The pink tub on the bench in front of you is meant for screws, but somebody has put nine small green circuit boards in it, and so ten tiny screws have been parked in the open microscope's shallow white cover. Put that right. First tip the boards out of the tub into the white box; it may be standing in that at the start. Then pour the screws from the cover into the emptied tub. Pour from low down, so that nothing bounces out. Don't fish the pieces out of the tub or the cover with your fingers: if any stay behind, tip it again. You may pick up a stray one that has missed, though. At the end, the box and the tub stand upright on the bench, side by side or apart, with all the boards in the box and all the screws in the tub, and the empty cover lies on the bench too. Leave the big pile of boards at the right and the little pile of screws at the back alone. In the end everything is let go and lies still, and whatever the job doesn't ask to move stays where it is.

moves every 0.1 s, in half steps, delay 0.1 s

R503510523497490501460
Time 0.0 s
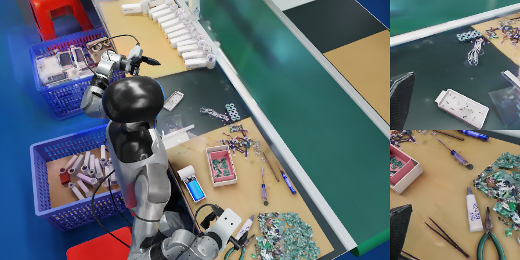C558 R525731319553557562574504432082e465723290 L465736459596525488489496401082e410728419

R505520547496478500460
R509536587491458499465
R512548614487446499485
R511554624486440501495
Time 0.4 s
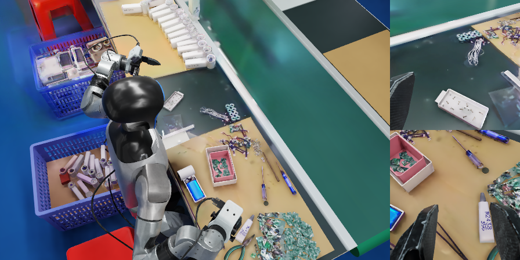C558 R526735329542560568583504445037e469724290 L465736459596525488489496401082e410728419

R507558622485442503500
R506556608487446502500
R506554601487450502500
R504552595489454503500
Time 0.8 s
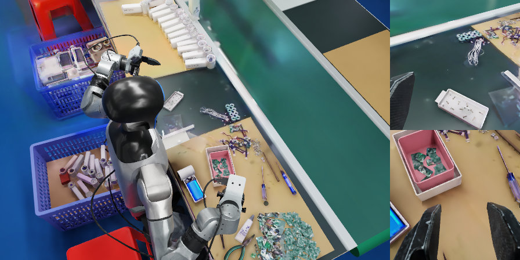C558 R528744349517565574597501476035e485724292 L465736459596525488489496401082e410728419

R505548594487454502500
R505548586487456502500
R505546579488458500500
R502538564490466501500
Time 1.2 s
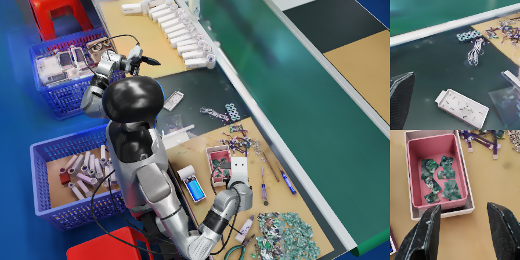C558 R529752365497569572600502503035e500724300 L465736459596525488489496401082e410728419

R502526548492474498500
R503510527497486498500
R505498515500492496500
R507490509503496495500
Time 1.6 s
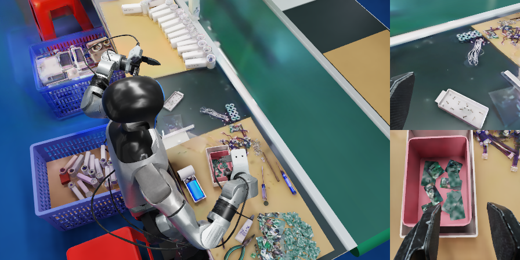C558 R529758371486573567599505515035e505725307 L465736459596525488489496401082e410728419

R508486510504498493500
R507484511504498493500
R507484511503498495500
R507486509503498495500
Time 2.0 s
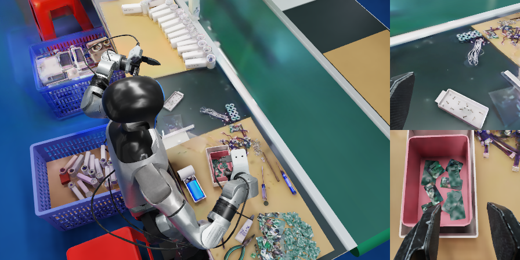C558 R529757372486572567599504516035e506725308 L465736459596525488489496401082e410728419

R502492504
R502496501
hold
hold
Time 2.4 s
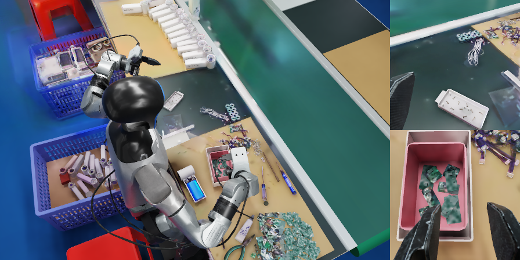C558 R529756373487572568598502517035e506724308 L465736459596525488489496401082e410728419

hold
R501506510509500501500
R501512519517500503500
R500526528531498507500
R501536531540498507500
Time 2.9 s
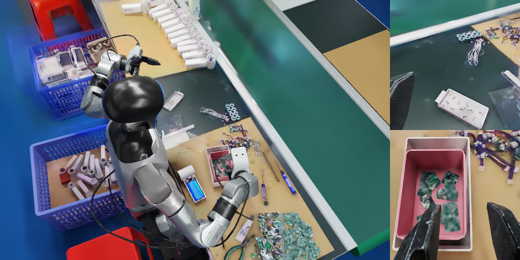C558 R529757375486567573598502518035e505727309 L465736459596525488489496401082e410728419

R500538523536500505500
R500534512528500503500
R499526502516500500500
R497522501511498502500
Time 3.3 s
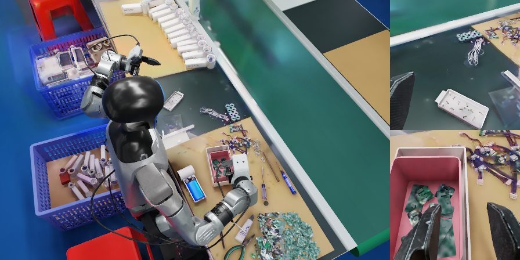C558 R530763379485551585599501517035e501733312 L465736459596525488489496401082e410728419

R494514499
R494508499
R493502500
R493502500
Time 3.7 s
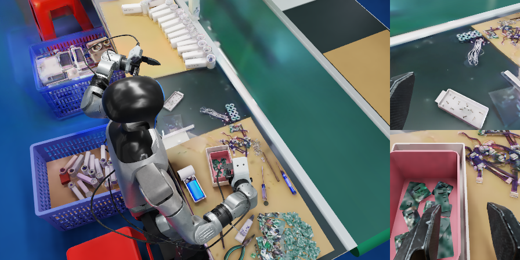C558 R530765379485549586598500517035e500734313 L465736459596525488489496401082e410728419

R493502500
R493502500
R493502500499498502465
R495502501499500502465
R496502500499500502480
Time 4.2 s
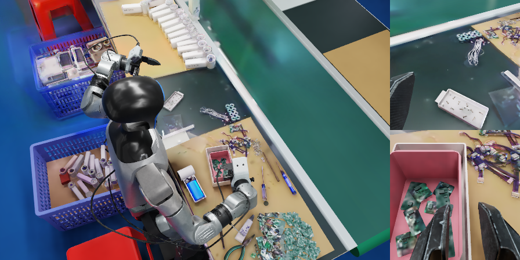C558 R530765379484549586598501518011e500734313 L465736459596525488489496401082e410728419

hold
hold
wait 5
R500488500
R500476500
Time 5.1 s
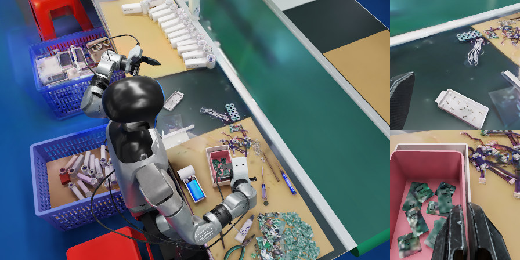C558 R529765379484549586598501518002e500734312 L465736459596525488489496401082e410728419

R500452500
R502430504
R511428504506504490499
R518434508507508481499
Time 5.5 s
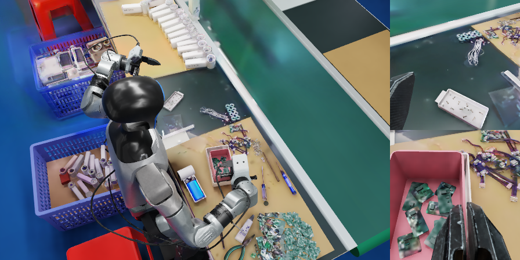C558 R529759378484550585598503517002e500732310 L465736459596525488489496401082e410728419

R537444512509510466499
R547456511509512457499
R551464511507512448499
R547462511507512444499
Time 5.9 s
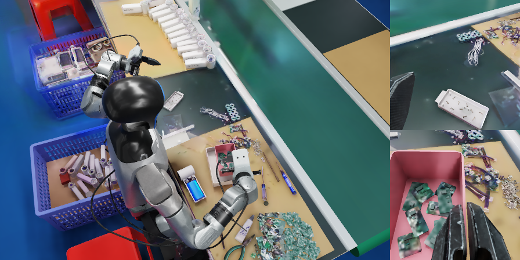C558 R534752379497549587598485512002e501731309 L465736459596525488489496401082e410728419

R533466510507510448499
R524468507506508455499
R515472506505504464499
R511476504505502473499
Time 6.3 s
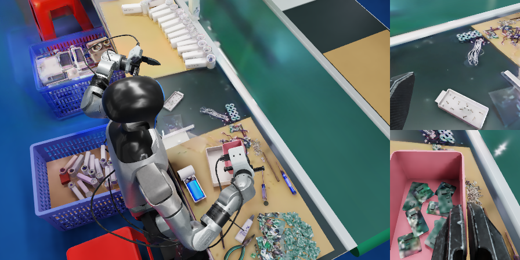C558 R539748381514546588592460506002e499731308 L465736459596525488489496401082e410728419

R508484502504502481499
R505488503503500490499
R505488503502500492499
R505488503503500495499
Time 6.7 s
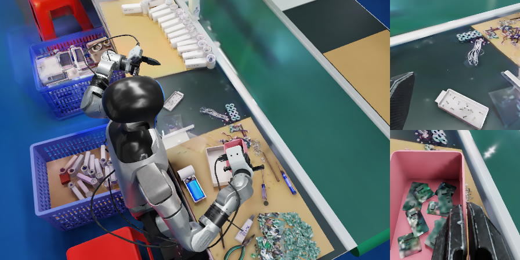C558 R540747381518544588588454505002e498732307 L465736459596525488489496401082e410728419

R505490503503500495499
R503490502
R503492502
R502496501
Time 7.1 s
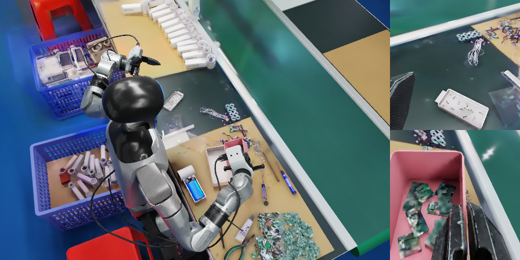C558 R540746381519543588588452505002e498732308 L465736459596525488489496401082e410728419

hold
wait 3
R497496498499508490499
R492494493499514481499
R485496489498522468499
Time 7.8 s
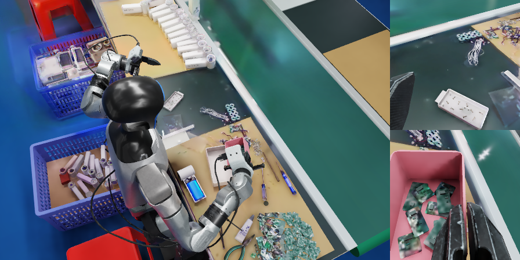C558 R540745381523541588586448502002e497732307 L465736459596525488489496401082e410728419

R484496488496526459499
R479496492494524450499
R480496495494520448499
R476500498492514447499
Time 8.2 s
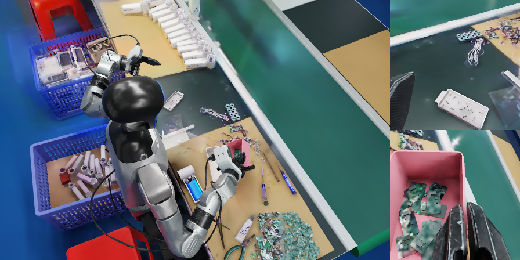C558 R538744379544535583570429492002e490734304 L465736459596525488489496401082e410728419

R475502499489512447499
R471504502487506446499
R469506505488502445499
R466510506488496445499
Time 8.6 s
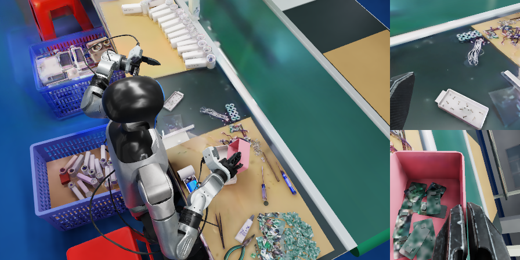C558 R535743379559522578543410493002e485735303 L465736459596525488489496401082e410728419

R464514507487492446499
R464514507489486447499
R464514507491482448499
R464516507489478452499
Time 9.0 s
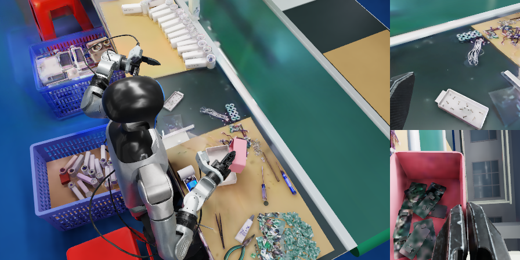C558 R531743380560505580510401499002e483735302 L465736459596525488489496401082e410728419

R464516507488476453499
R465514505485472454499
R466510506485470454499
R469510505486466457499
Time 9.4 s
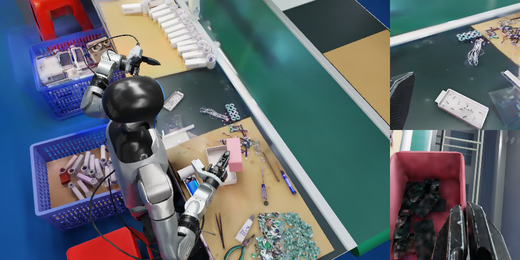C558 R527744381547495588481402505002e485733300 L465736459596525488489496401082e410728419

R470510503488466458499
R470512499488464461499
R473512495491464460499
R475512492493464461499
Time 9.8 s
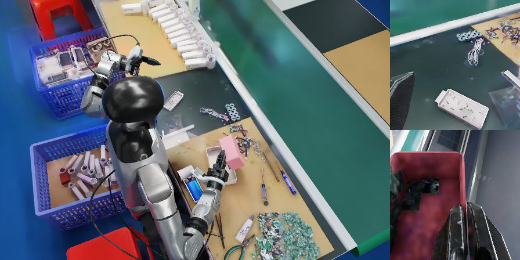C558 R523744382526491596454411504002e490729299 L465736459596525488489496401082e410728419

R478514490494464462499
R480514486496462463499
R482514483499460462499
R484516479502460464499
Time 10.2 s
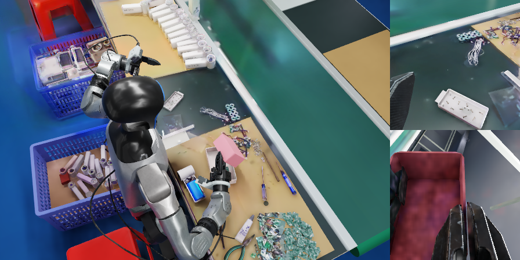C558 R519744381500488599434425491002e496727300 L465736459596525488489496401082e410728419

R488518477506460466499
R494516478506466474499
R496516479506472478499
R499512486503484488499e521492515
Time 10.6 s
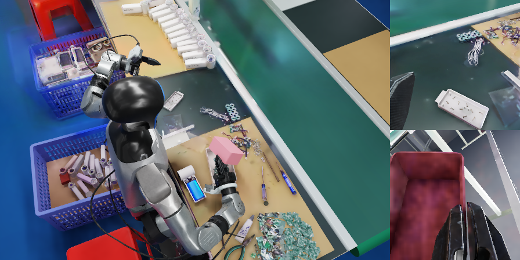C558 R517744379474486595426440471002e501727304 L465736459596525488489496401082e410728419

R501510491501494494499e515492506
R501508494
R503506495
R505504496
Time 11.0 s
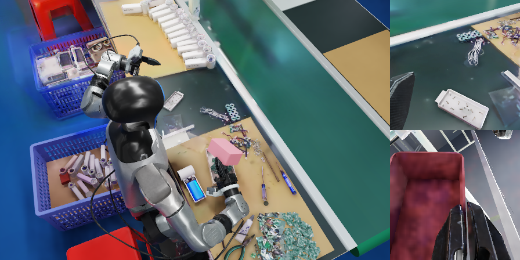C558 R517745378468486593425443465002e503726306 L465736459596525488489496401082e410728419

R505504496
R504502498
hold
hold
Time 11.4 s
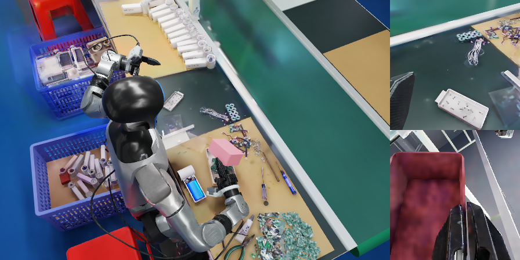C558 R517745377468485594425443466002e503726306 L465736459596525488489496401082e410728419

hold
R503494506493502512499
R505486515489506523499
R507472532484508544499
R509460545480510558499
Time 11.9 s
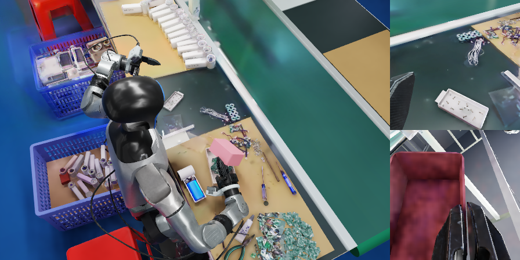C558 R518745379473488595429436472002e504724305 L465736459596525488489496401082e410728419

R511460557478510566499
R512464563476510569499
R510478566476510569499
R507490567476512569499
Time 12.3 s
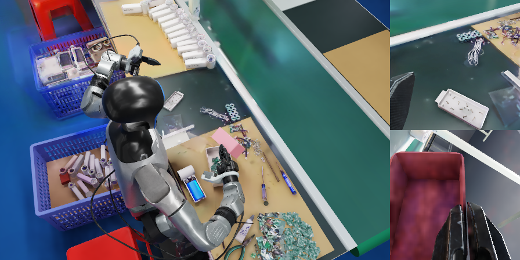C558 R521740388484494599456411488002e507721306 L465736459596525488489496401082e410728419

R504498565476512569499
R502500564476512569499
R499500562477512567499
R495504560477512567499
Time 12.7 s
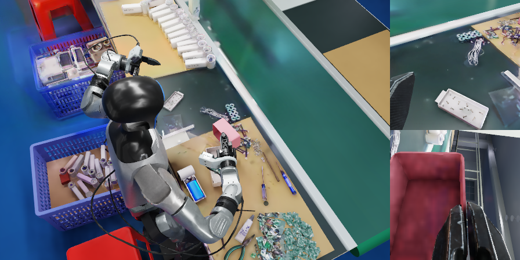C558 R522741399493506600494400505002e509723312 L465736459596525488489496401082e410728419

R495506555477512567499
R495506553477512567499
R492510549477512567499
R492512546477514567499
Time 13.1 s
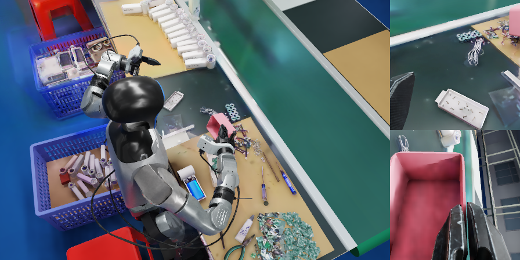C558 R522744408497520598535408519002e510726318 L465736459596525488489496401082e410728419

R490516541475514566499
R490516536476512565499
R493516531476512565499
R493518528478514566499e493516544
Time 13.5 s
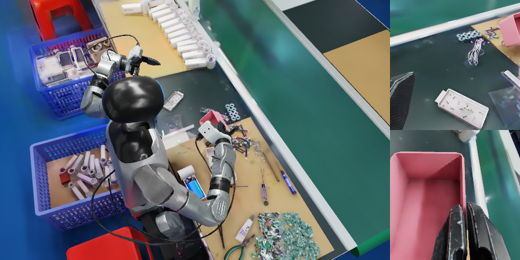C558 R519749414495534594569434528002e510729325 L465736459596525488489496401082e410728419

R499522522476516565499e491514543
R501522519476516565499
R506530510473514565499
R505526512476514565499
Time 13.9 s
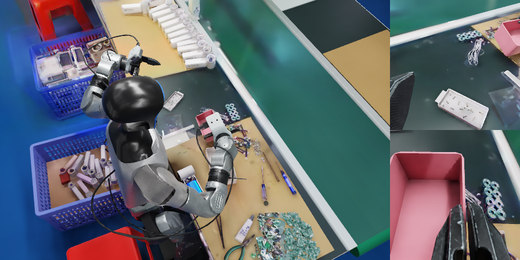C558 R518754417487545588592471528002e509731332 L465736459596525488489496401082e410728419

R504532509483510548499
R503540506491506532499
R501538505496502514499
R499532509
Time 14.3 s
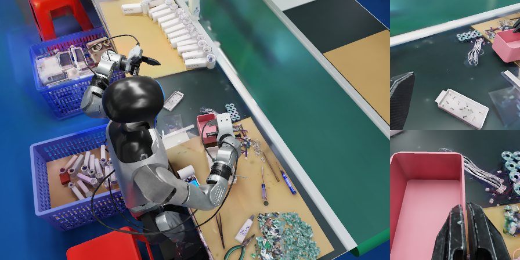C558 R519762417480551584597501522002e509731337 L465736459596525488489496401082e410728419

R496522507
R495520504
R494508506504496498499
R494504506
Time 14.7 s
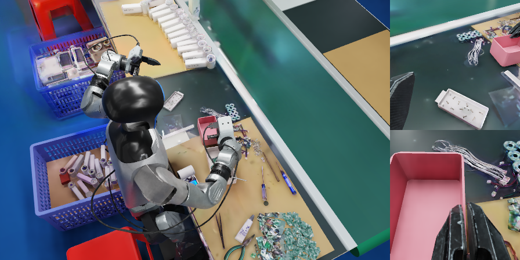C558 R519765418480549585598502522002e508732339 L465736459596525488489496401082e410728419

R494504503
R495504501
R495504501
R495504501
R495504501
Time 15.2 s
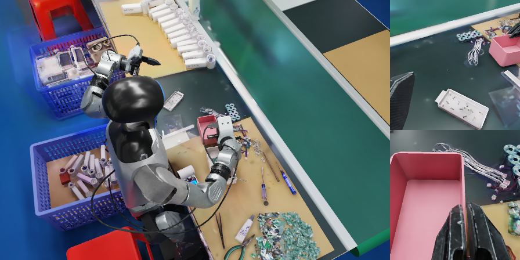C558 R519765419479548585597502523002e507732339 L465736459596525488489496401082e410728419

R496504500
R496504500
R496504500498500499533 L504510498498490503486
R495502501498498499533 L507522495497480510486
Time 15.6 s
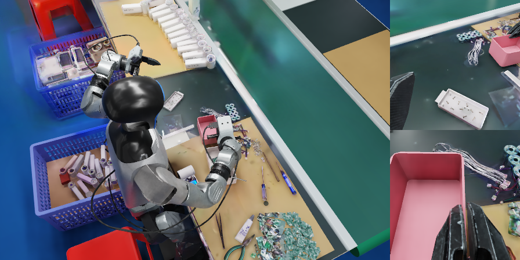C558 R519766418479548585597502523006e507732339 L465736459596525489490496401080e410728418

R496498502500498500523 L512542491494462518491
R498494503503498499505 L518556490493450524500
R500480504 L520562486492444525500
R500468504 L522562485491444527500
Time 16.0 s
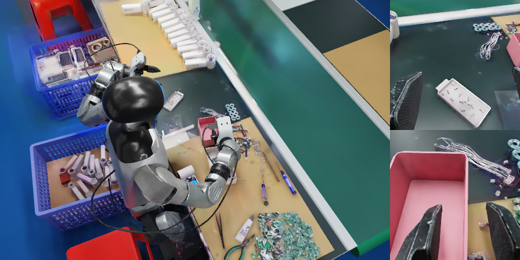C558 R518766418479550584597502523033e507732339 L467743457594533511514491401068e408731410

R517452480 L520562486491446527500e504520458
R534440457 L516562484491446527500e515524467
R552436426 L515558483490450524500
R559438412 L517556480490454522500
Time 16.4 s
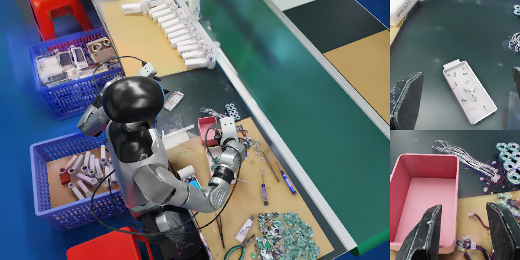C558 R522760412480551584597501523034e510730334 L470753456579548539548492413068e410736402

R560448410 L514556480490456522500
R551454421 L512556479490458522500
R538462443506500501500 L509550480492464521500
R531470458 L507544483493468519500
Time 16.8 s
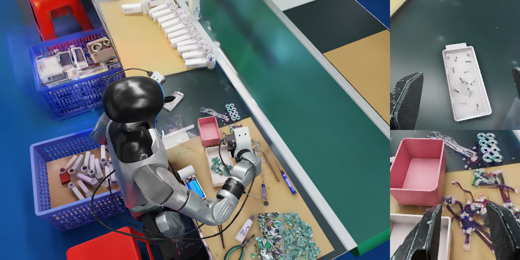C558 R532753397479551584597501524034e513725323 L473762454560558555571493430068e419743399

R518480478 L503534488495476516500
R512488488 L504524489496484511500e518508497
R506492497 L505514491499492509500e501500503
R505492499 L512508488
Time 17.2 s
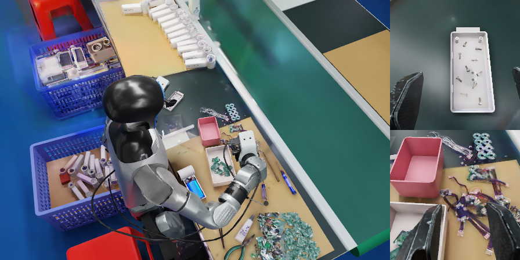C558 R534751394479550584597501524034e513724321 L472767453545564562581499442068e426747397

R506492497 L512502491
R506492497 L510500492
R505494499 L511500493
R503496499 L510500492
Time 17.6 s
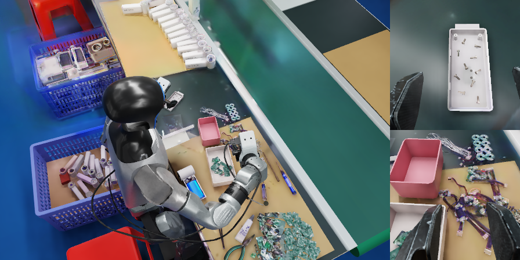C558 R534750394479549585597501523034e513724321 L472767453544565563582500443068e425747397

L509500493
L505500496
L504500498
hold
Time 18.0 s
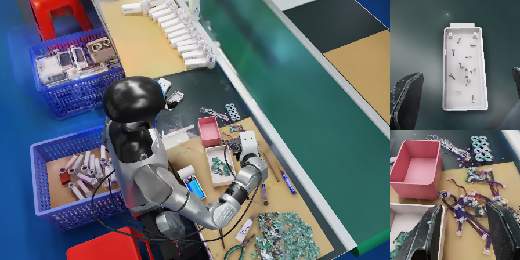C558 R535750393479549585597501523034e513724321 L473768452545565562581499442068e425747397

hold
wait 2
L496512500
L494524499
L494538499
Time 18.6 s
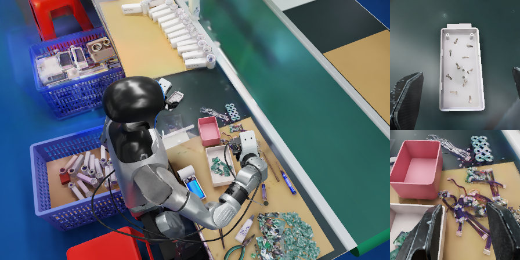C558 R534750393479549585597501523034e513724321 L474768451546564562581499441068e424746396

L497546498
L500536500
L499526502
L499514502
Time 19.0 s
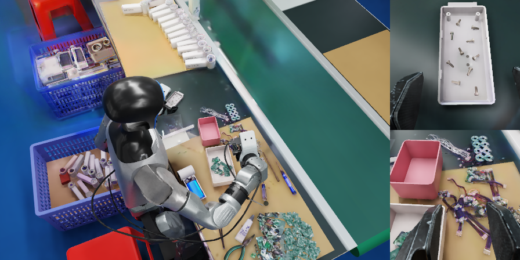C558 R534750393479549585597501523034e513724321 L473775451545565561581498442068e421745394

L499506502
L497504501
L496502502
L496502502
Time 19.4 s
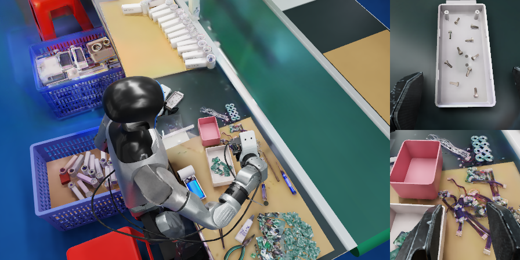C558 R534750393479549585597501523034e513724321 L473776451546564562581498441068e421745393

L495502501
L495502501499498502460
L497502501500498500460
L497502501499498502460
L500500500500498500460
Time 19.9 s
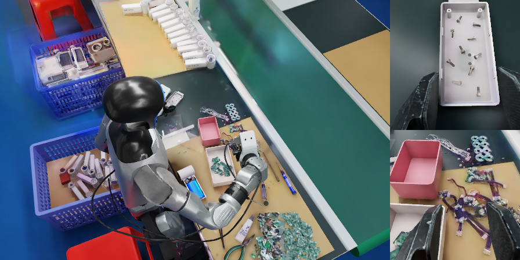C558 R534750393479549585597501523034e513724321 L473776451545564562581499442043e421745393

L500502500500500500460
L500500500500500500460e494496506
L500500500
hold
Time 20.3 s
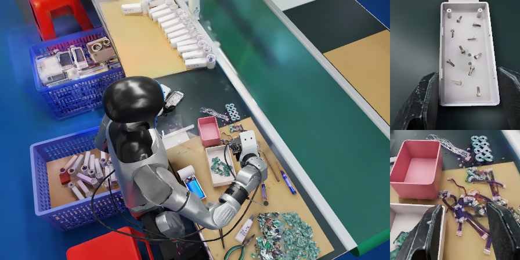C558 R534750393479549585597501523034e513724321 L472776451545564562582499442043e421745393

L505500496
hold
hold
hold
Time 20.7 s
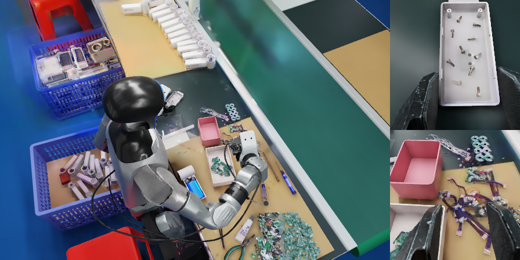C558 R534750393479549585597501523034e513724321 L473776451545564562582499442043e420745394

hold
hold
hold
L499486502
L499472502
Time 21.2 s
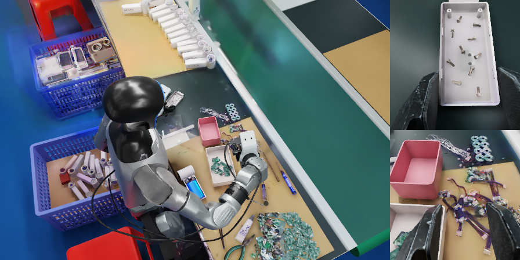C558 R534750393479549585597501523034e513724321 L473776451545564562582499442043e420744394

L499460502501510503490
L502454504502522501490
L504462500502538504490
L510472494502546504490
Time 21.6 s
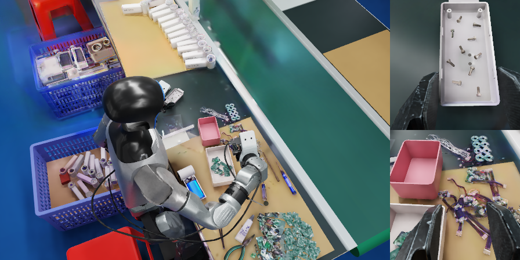C558 R534750393479549585597501523034e513724321 L473770451549565559577500436042e419743398

L519478488503550506490
L529478482504550505490e467456557
L536478475506552506490e477458559
L543478467506552506490
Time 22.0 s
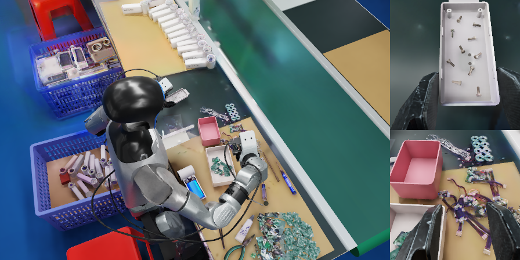C558 R534750393479549585597501523034e513724321 L476766449561566543553506415042e413737408

L550476462508550507490
L553474461512550507490
L553474457514550508490
L552476454514548508490
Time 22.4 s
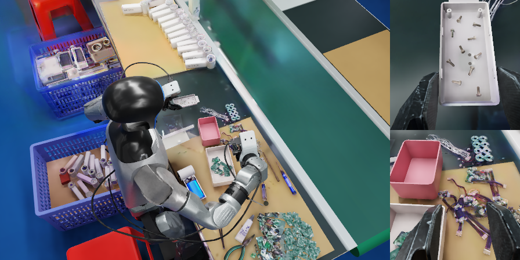C558 R534750393479549585597501523034e513724321 L484762442569568525523512404042e413731418

L556474456517548507490
L553476457517548507490e543462565
L551480460518548506490e542454562
L552482463519548504490
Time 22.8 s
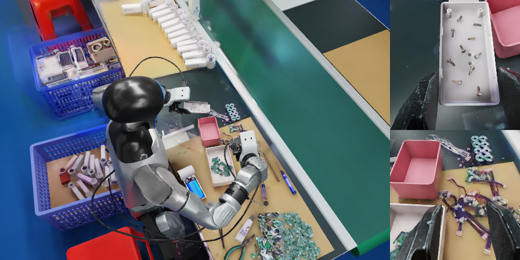C558 R534750393479549585597501523034e513724321 L494758434571569510491523403042e420727429

L552484470519546499490
L549488475521546500490
L540490491520540498490
L536488498520536498490
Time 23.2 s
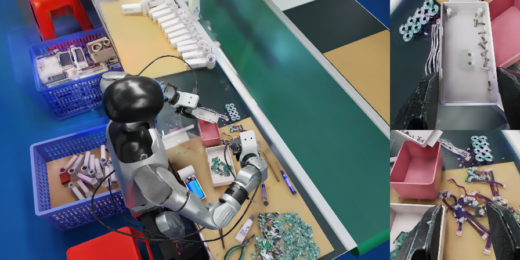C558 R534750393479549585597501523034e513724321 L502756427571570494462531413042e427720437

L526490504516526496490
L525486508516518493490
L516488512510508494490
L514484515509502493490
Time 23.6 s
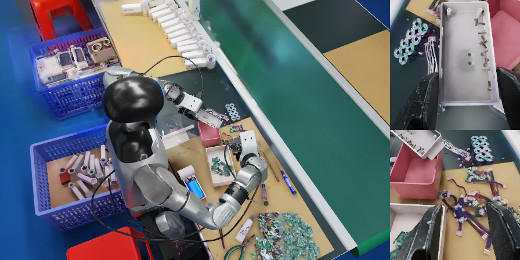C558 R534750393479549585597501523034e513724321 L505756425569571487448535422042e430717439

L513484517506498494490
L513482517507498492490
L512484519507498492490
L512484519507498492490
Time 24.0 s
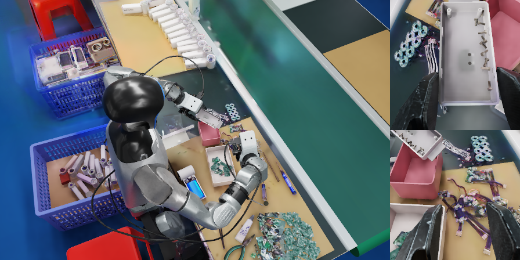C558 R534750393479549585597501523034e513724321 L505756425569571487448536423042e431716439

L510486515506498494490
L507490509
L504494505
L501498503
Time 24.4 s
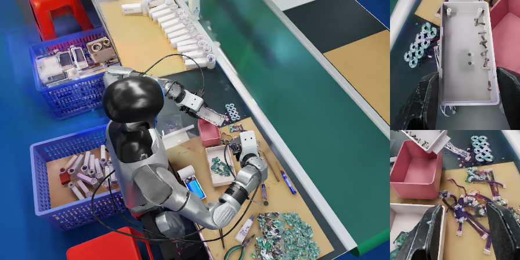C558 R534750393479549585597501523034e513724321 L507754427571570489449539423042e431716439

hold
hold
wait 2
L504498500504510500490
L509496501511520502490
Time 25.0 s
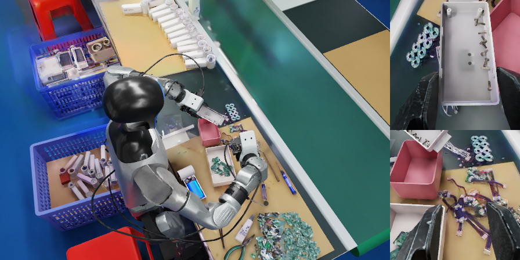C558 R534750393479549585597501523034e513724321 L507754427571570489449540424042e431716439

L514494499518532501490
L514496499523540500490
L514496499528542496490
L513496498531542490490
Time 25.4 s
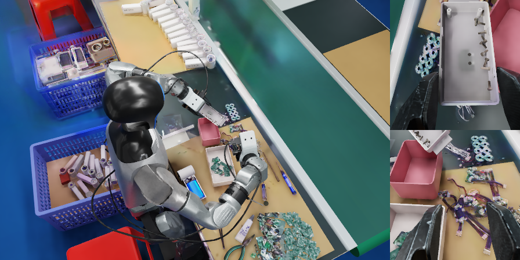C558 R534750393479549585597501523034e513724321 L509752428569571484436548440042e433712441

L512496495531540486490
L511494497531540483490
L512494495530540480490
L509496496531540479490
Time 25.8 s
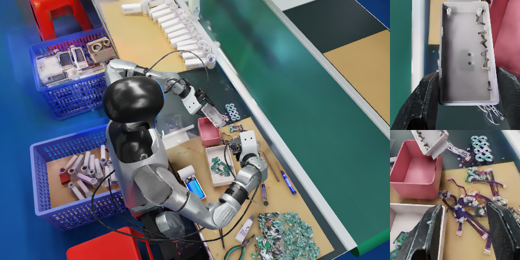C558 R534750393479549585597501523034e513724321 L512751428571568481430563466042e433711441

L509498493530540476490
L506498494529538475490
L505498491526538471490
L502500492524538470490
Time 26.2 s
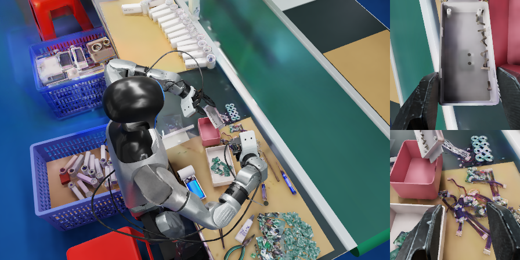C558 R534750393479549585597501523034e513724321 L514750427575562477436577495042e433710441

L502500492523536469490
L501502491521534468490
L499502490520534465490
L498504492518534464490
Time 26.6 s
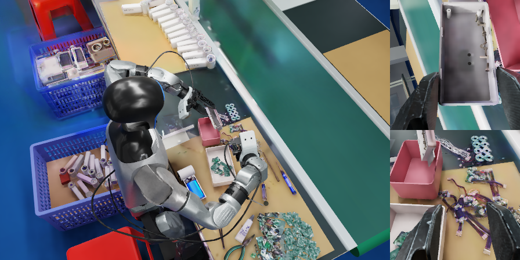C558 R534750393479549585597501523034e513724321 L515750426580551469453586520042e433712441

L495504493518532462490
L495504493516530461490
L494500494514528460490
L494502494514528460490
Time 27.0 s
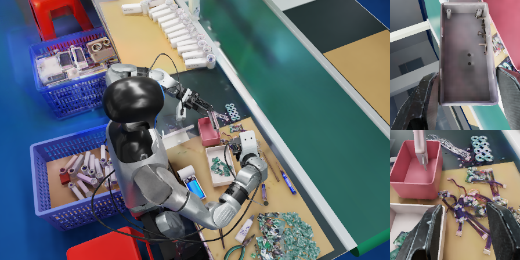C558 R534750393479549585597501523034e513724321 L515750425583536458480590538042e433715440

L493500496514526457490
L491498495515526455490
L492494498513524454490
L492492498514522453490
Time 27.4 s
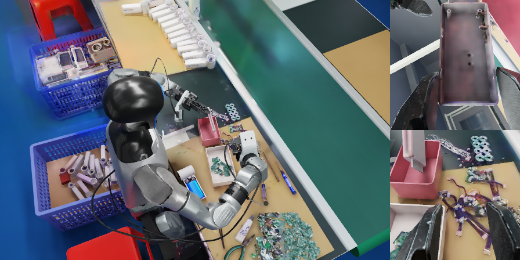C558 R534750393479549585597501523034e513724321 L513750423583519447510588547042e434720439

L491490499512520452490
L488490500512518452490
L490488501510516450490
L488486500510514450490
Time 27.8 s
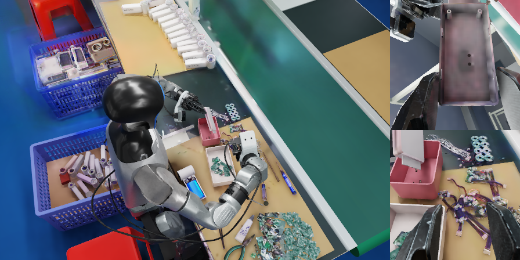C558 R534750393479549585597501523034e513724321 L512748423578500438540577550042e437725437

L490488501507510456490
L490490501506508462490
L496494500502504476490
L497496501502502489490
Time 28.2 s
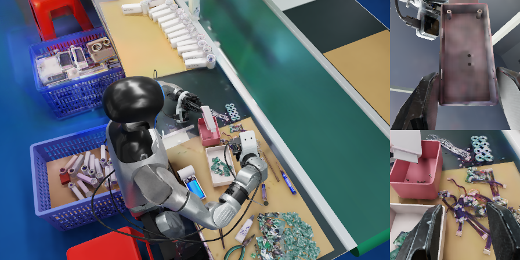C558 R534750393479549585597501523034e513724321 L510746423572484433560562550042e440730435

hold
hold
hold
hold
hold
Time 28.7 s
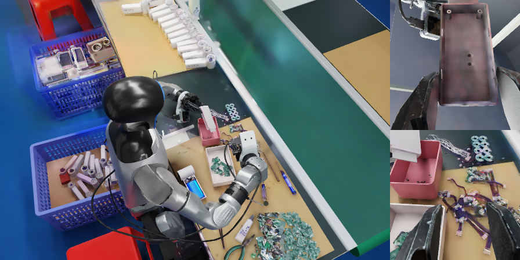C558 R534750393479549585597501523034e513724321 L509746423571483432562560550042e440730435

L502496501
L502496501
hold
hold
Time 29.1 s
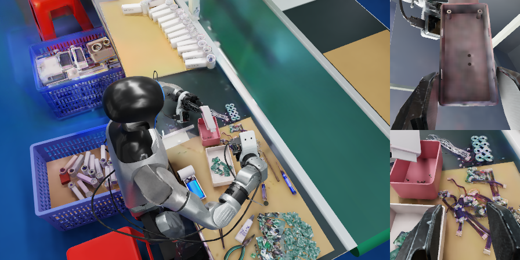C558 R534750393479549585597501523034e513724321 L510745423571483432562560550042e440730435

hold
hold
L499492502489496503490
L499486502476492505490
L500478504456482511490
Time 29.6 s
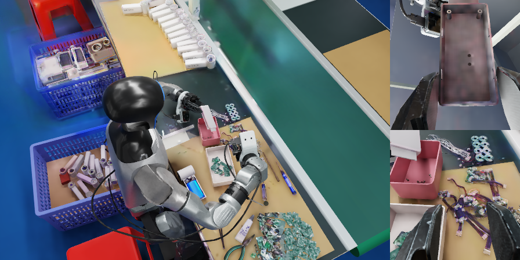C558 R534750393479549585597501523034e513724321 L510745423572481433562562549042e440730434

L499474506443476515490
L499482509434474517490
L500492512434474514490
L501502519434474514490
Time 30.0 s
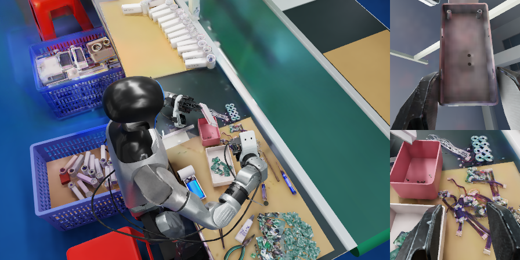C558 R534750393479549585597501523034e513724321 L509743424583470452549581533042e433731432

L498506520433474516490
L496508526433474516490
L494508526433474516490
L492508533433474516490
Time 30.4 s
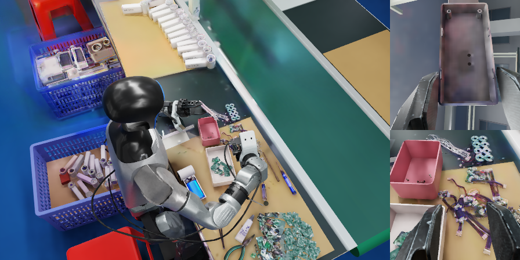C558 R534750393479549585597501523034e513724321 L508745429592465480537593506042e428734428

L490508533431474515490
L488512537432474513490
L485514538432474513490
L480522542433476516490
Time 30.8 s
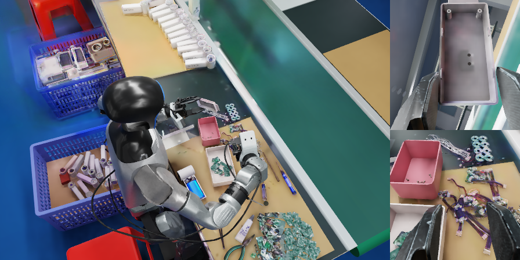C558 R534750393479549585597501523034e513724321 L506748436596472509529592475042e423734424

L476526541431474515490
L470534543433474516490
L466536543434474514490
L461536540434474514490e466492475
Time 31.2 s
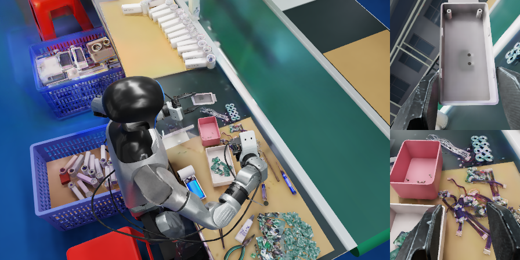C558 R534750393479549585597501523034e513724321 L501754444594491532527579445042e418733421

L456536539434474514490e466488475
L454532535434474514490
L453530533434474514490
L452530527434474514490
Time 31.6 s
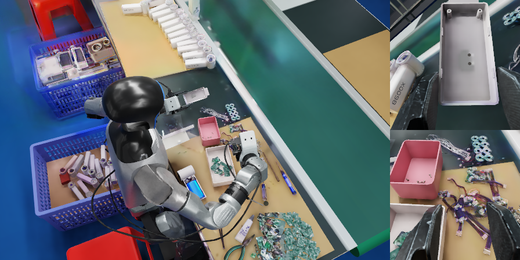C558 R534750393479549585597501523034e513724321 L493761451587516546531555423042e413730419

L452530523433474516490
L457530519433474516490
L461528514434474517490
L470528508434474517490
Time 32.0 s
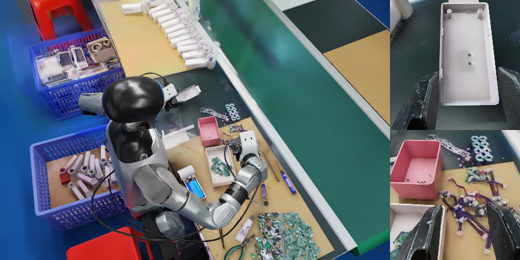C558 R534750393479549585597501523034e513724321 L485766455577543548541525412042e409725420

L473528503434474517490
L482534499454482510490
L488538500478490506490
L489536503495494501490
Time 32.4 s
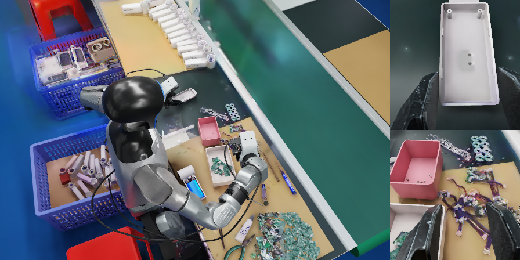C558 R534750393479549585597501523034e513724321 L482771455567563539551500414042e411723423

L491532499
L492516502
L494506503
L495500501
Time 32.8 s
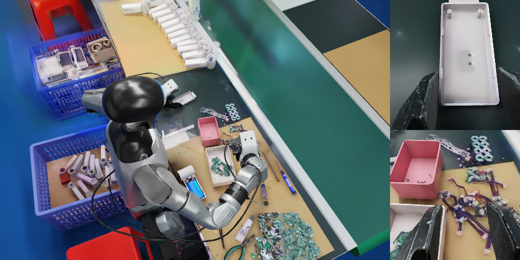C558 R534750393479549585597501523034e513724321 L482776454566564539553497415042e412725422

L495500501
L495500501
L495500501
L495500501
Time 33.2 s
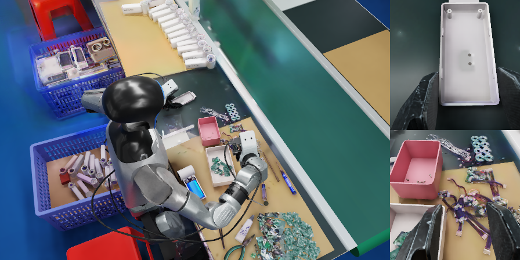C558 R534750393479549585597501523034e513724321 L481776454566564539553497415042e411725422

hold
hold
hold
hold
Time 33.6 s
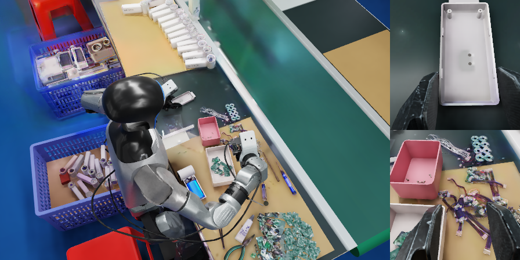C558 R534750393479549585597501523034e513724321 L481776455566564539553498415042e411725422

L500500500500500500527
L502500501500500500527
L502500501500500500523
L502498501500500500505
L500488500
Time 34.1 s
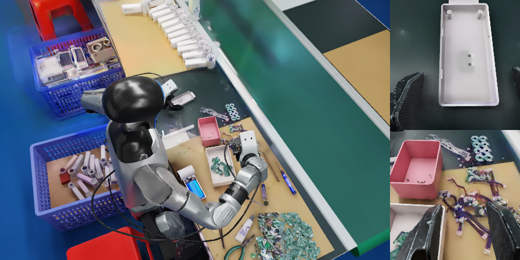C558 R534750393479549585597501523034e513724321 L481776455566564540553498415068e411725422

L500476500
L488448493503500495500
L477426484506500490500
L469412477511500481500
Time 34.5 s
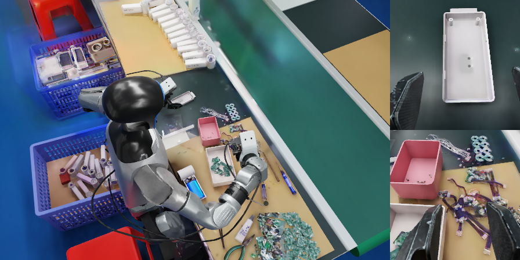C558 R534750393479549585597501523034e513724321 L479771454566563540552500415068e408722421

L474406478513500473500
L480424483512500475500
L487440490513502482500
L496466495509502489500
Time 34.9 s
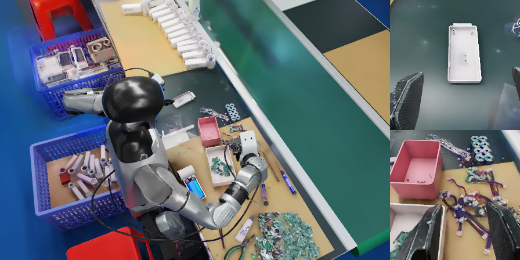C558 R534750393479549585597501523034e513724321 L473758450572553544553498415068e400714413

L499484497505502496500
L501496498
hold
hold
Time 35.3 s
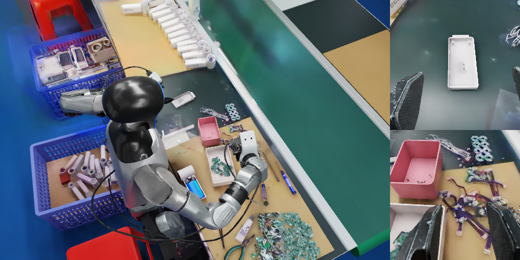C558 R534750393479549585597501523034e513724321 L473755450574549545552499415068e399713411

hold
hold
hold
hold
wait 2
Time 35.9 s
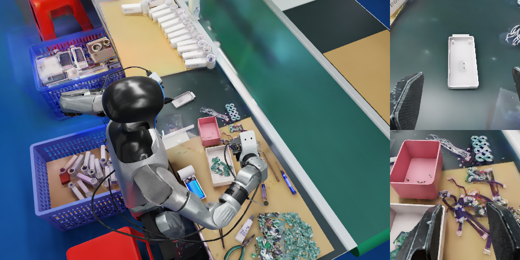C558 R534750393479549585597501523034e513724321 L473755450574550545552499415068e399713411

hold
hold
hold
hold
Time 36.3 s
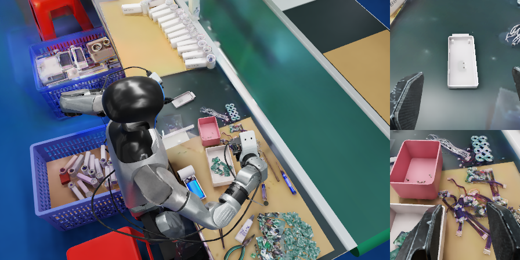C558 R534750393479549585597501523034e513724321 L473755450574550545552499415068e399713411

hold
hold
hold
hold
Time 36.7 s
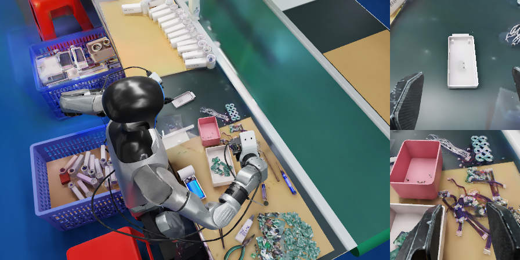C558 R534750393479549585597501523034e513724321 L473755450574550545552499415068e399713411

done
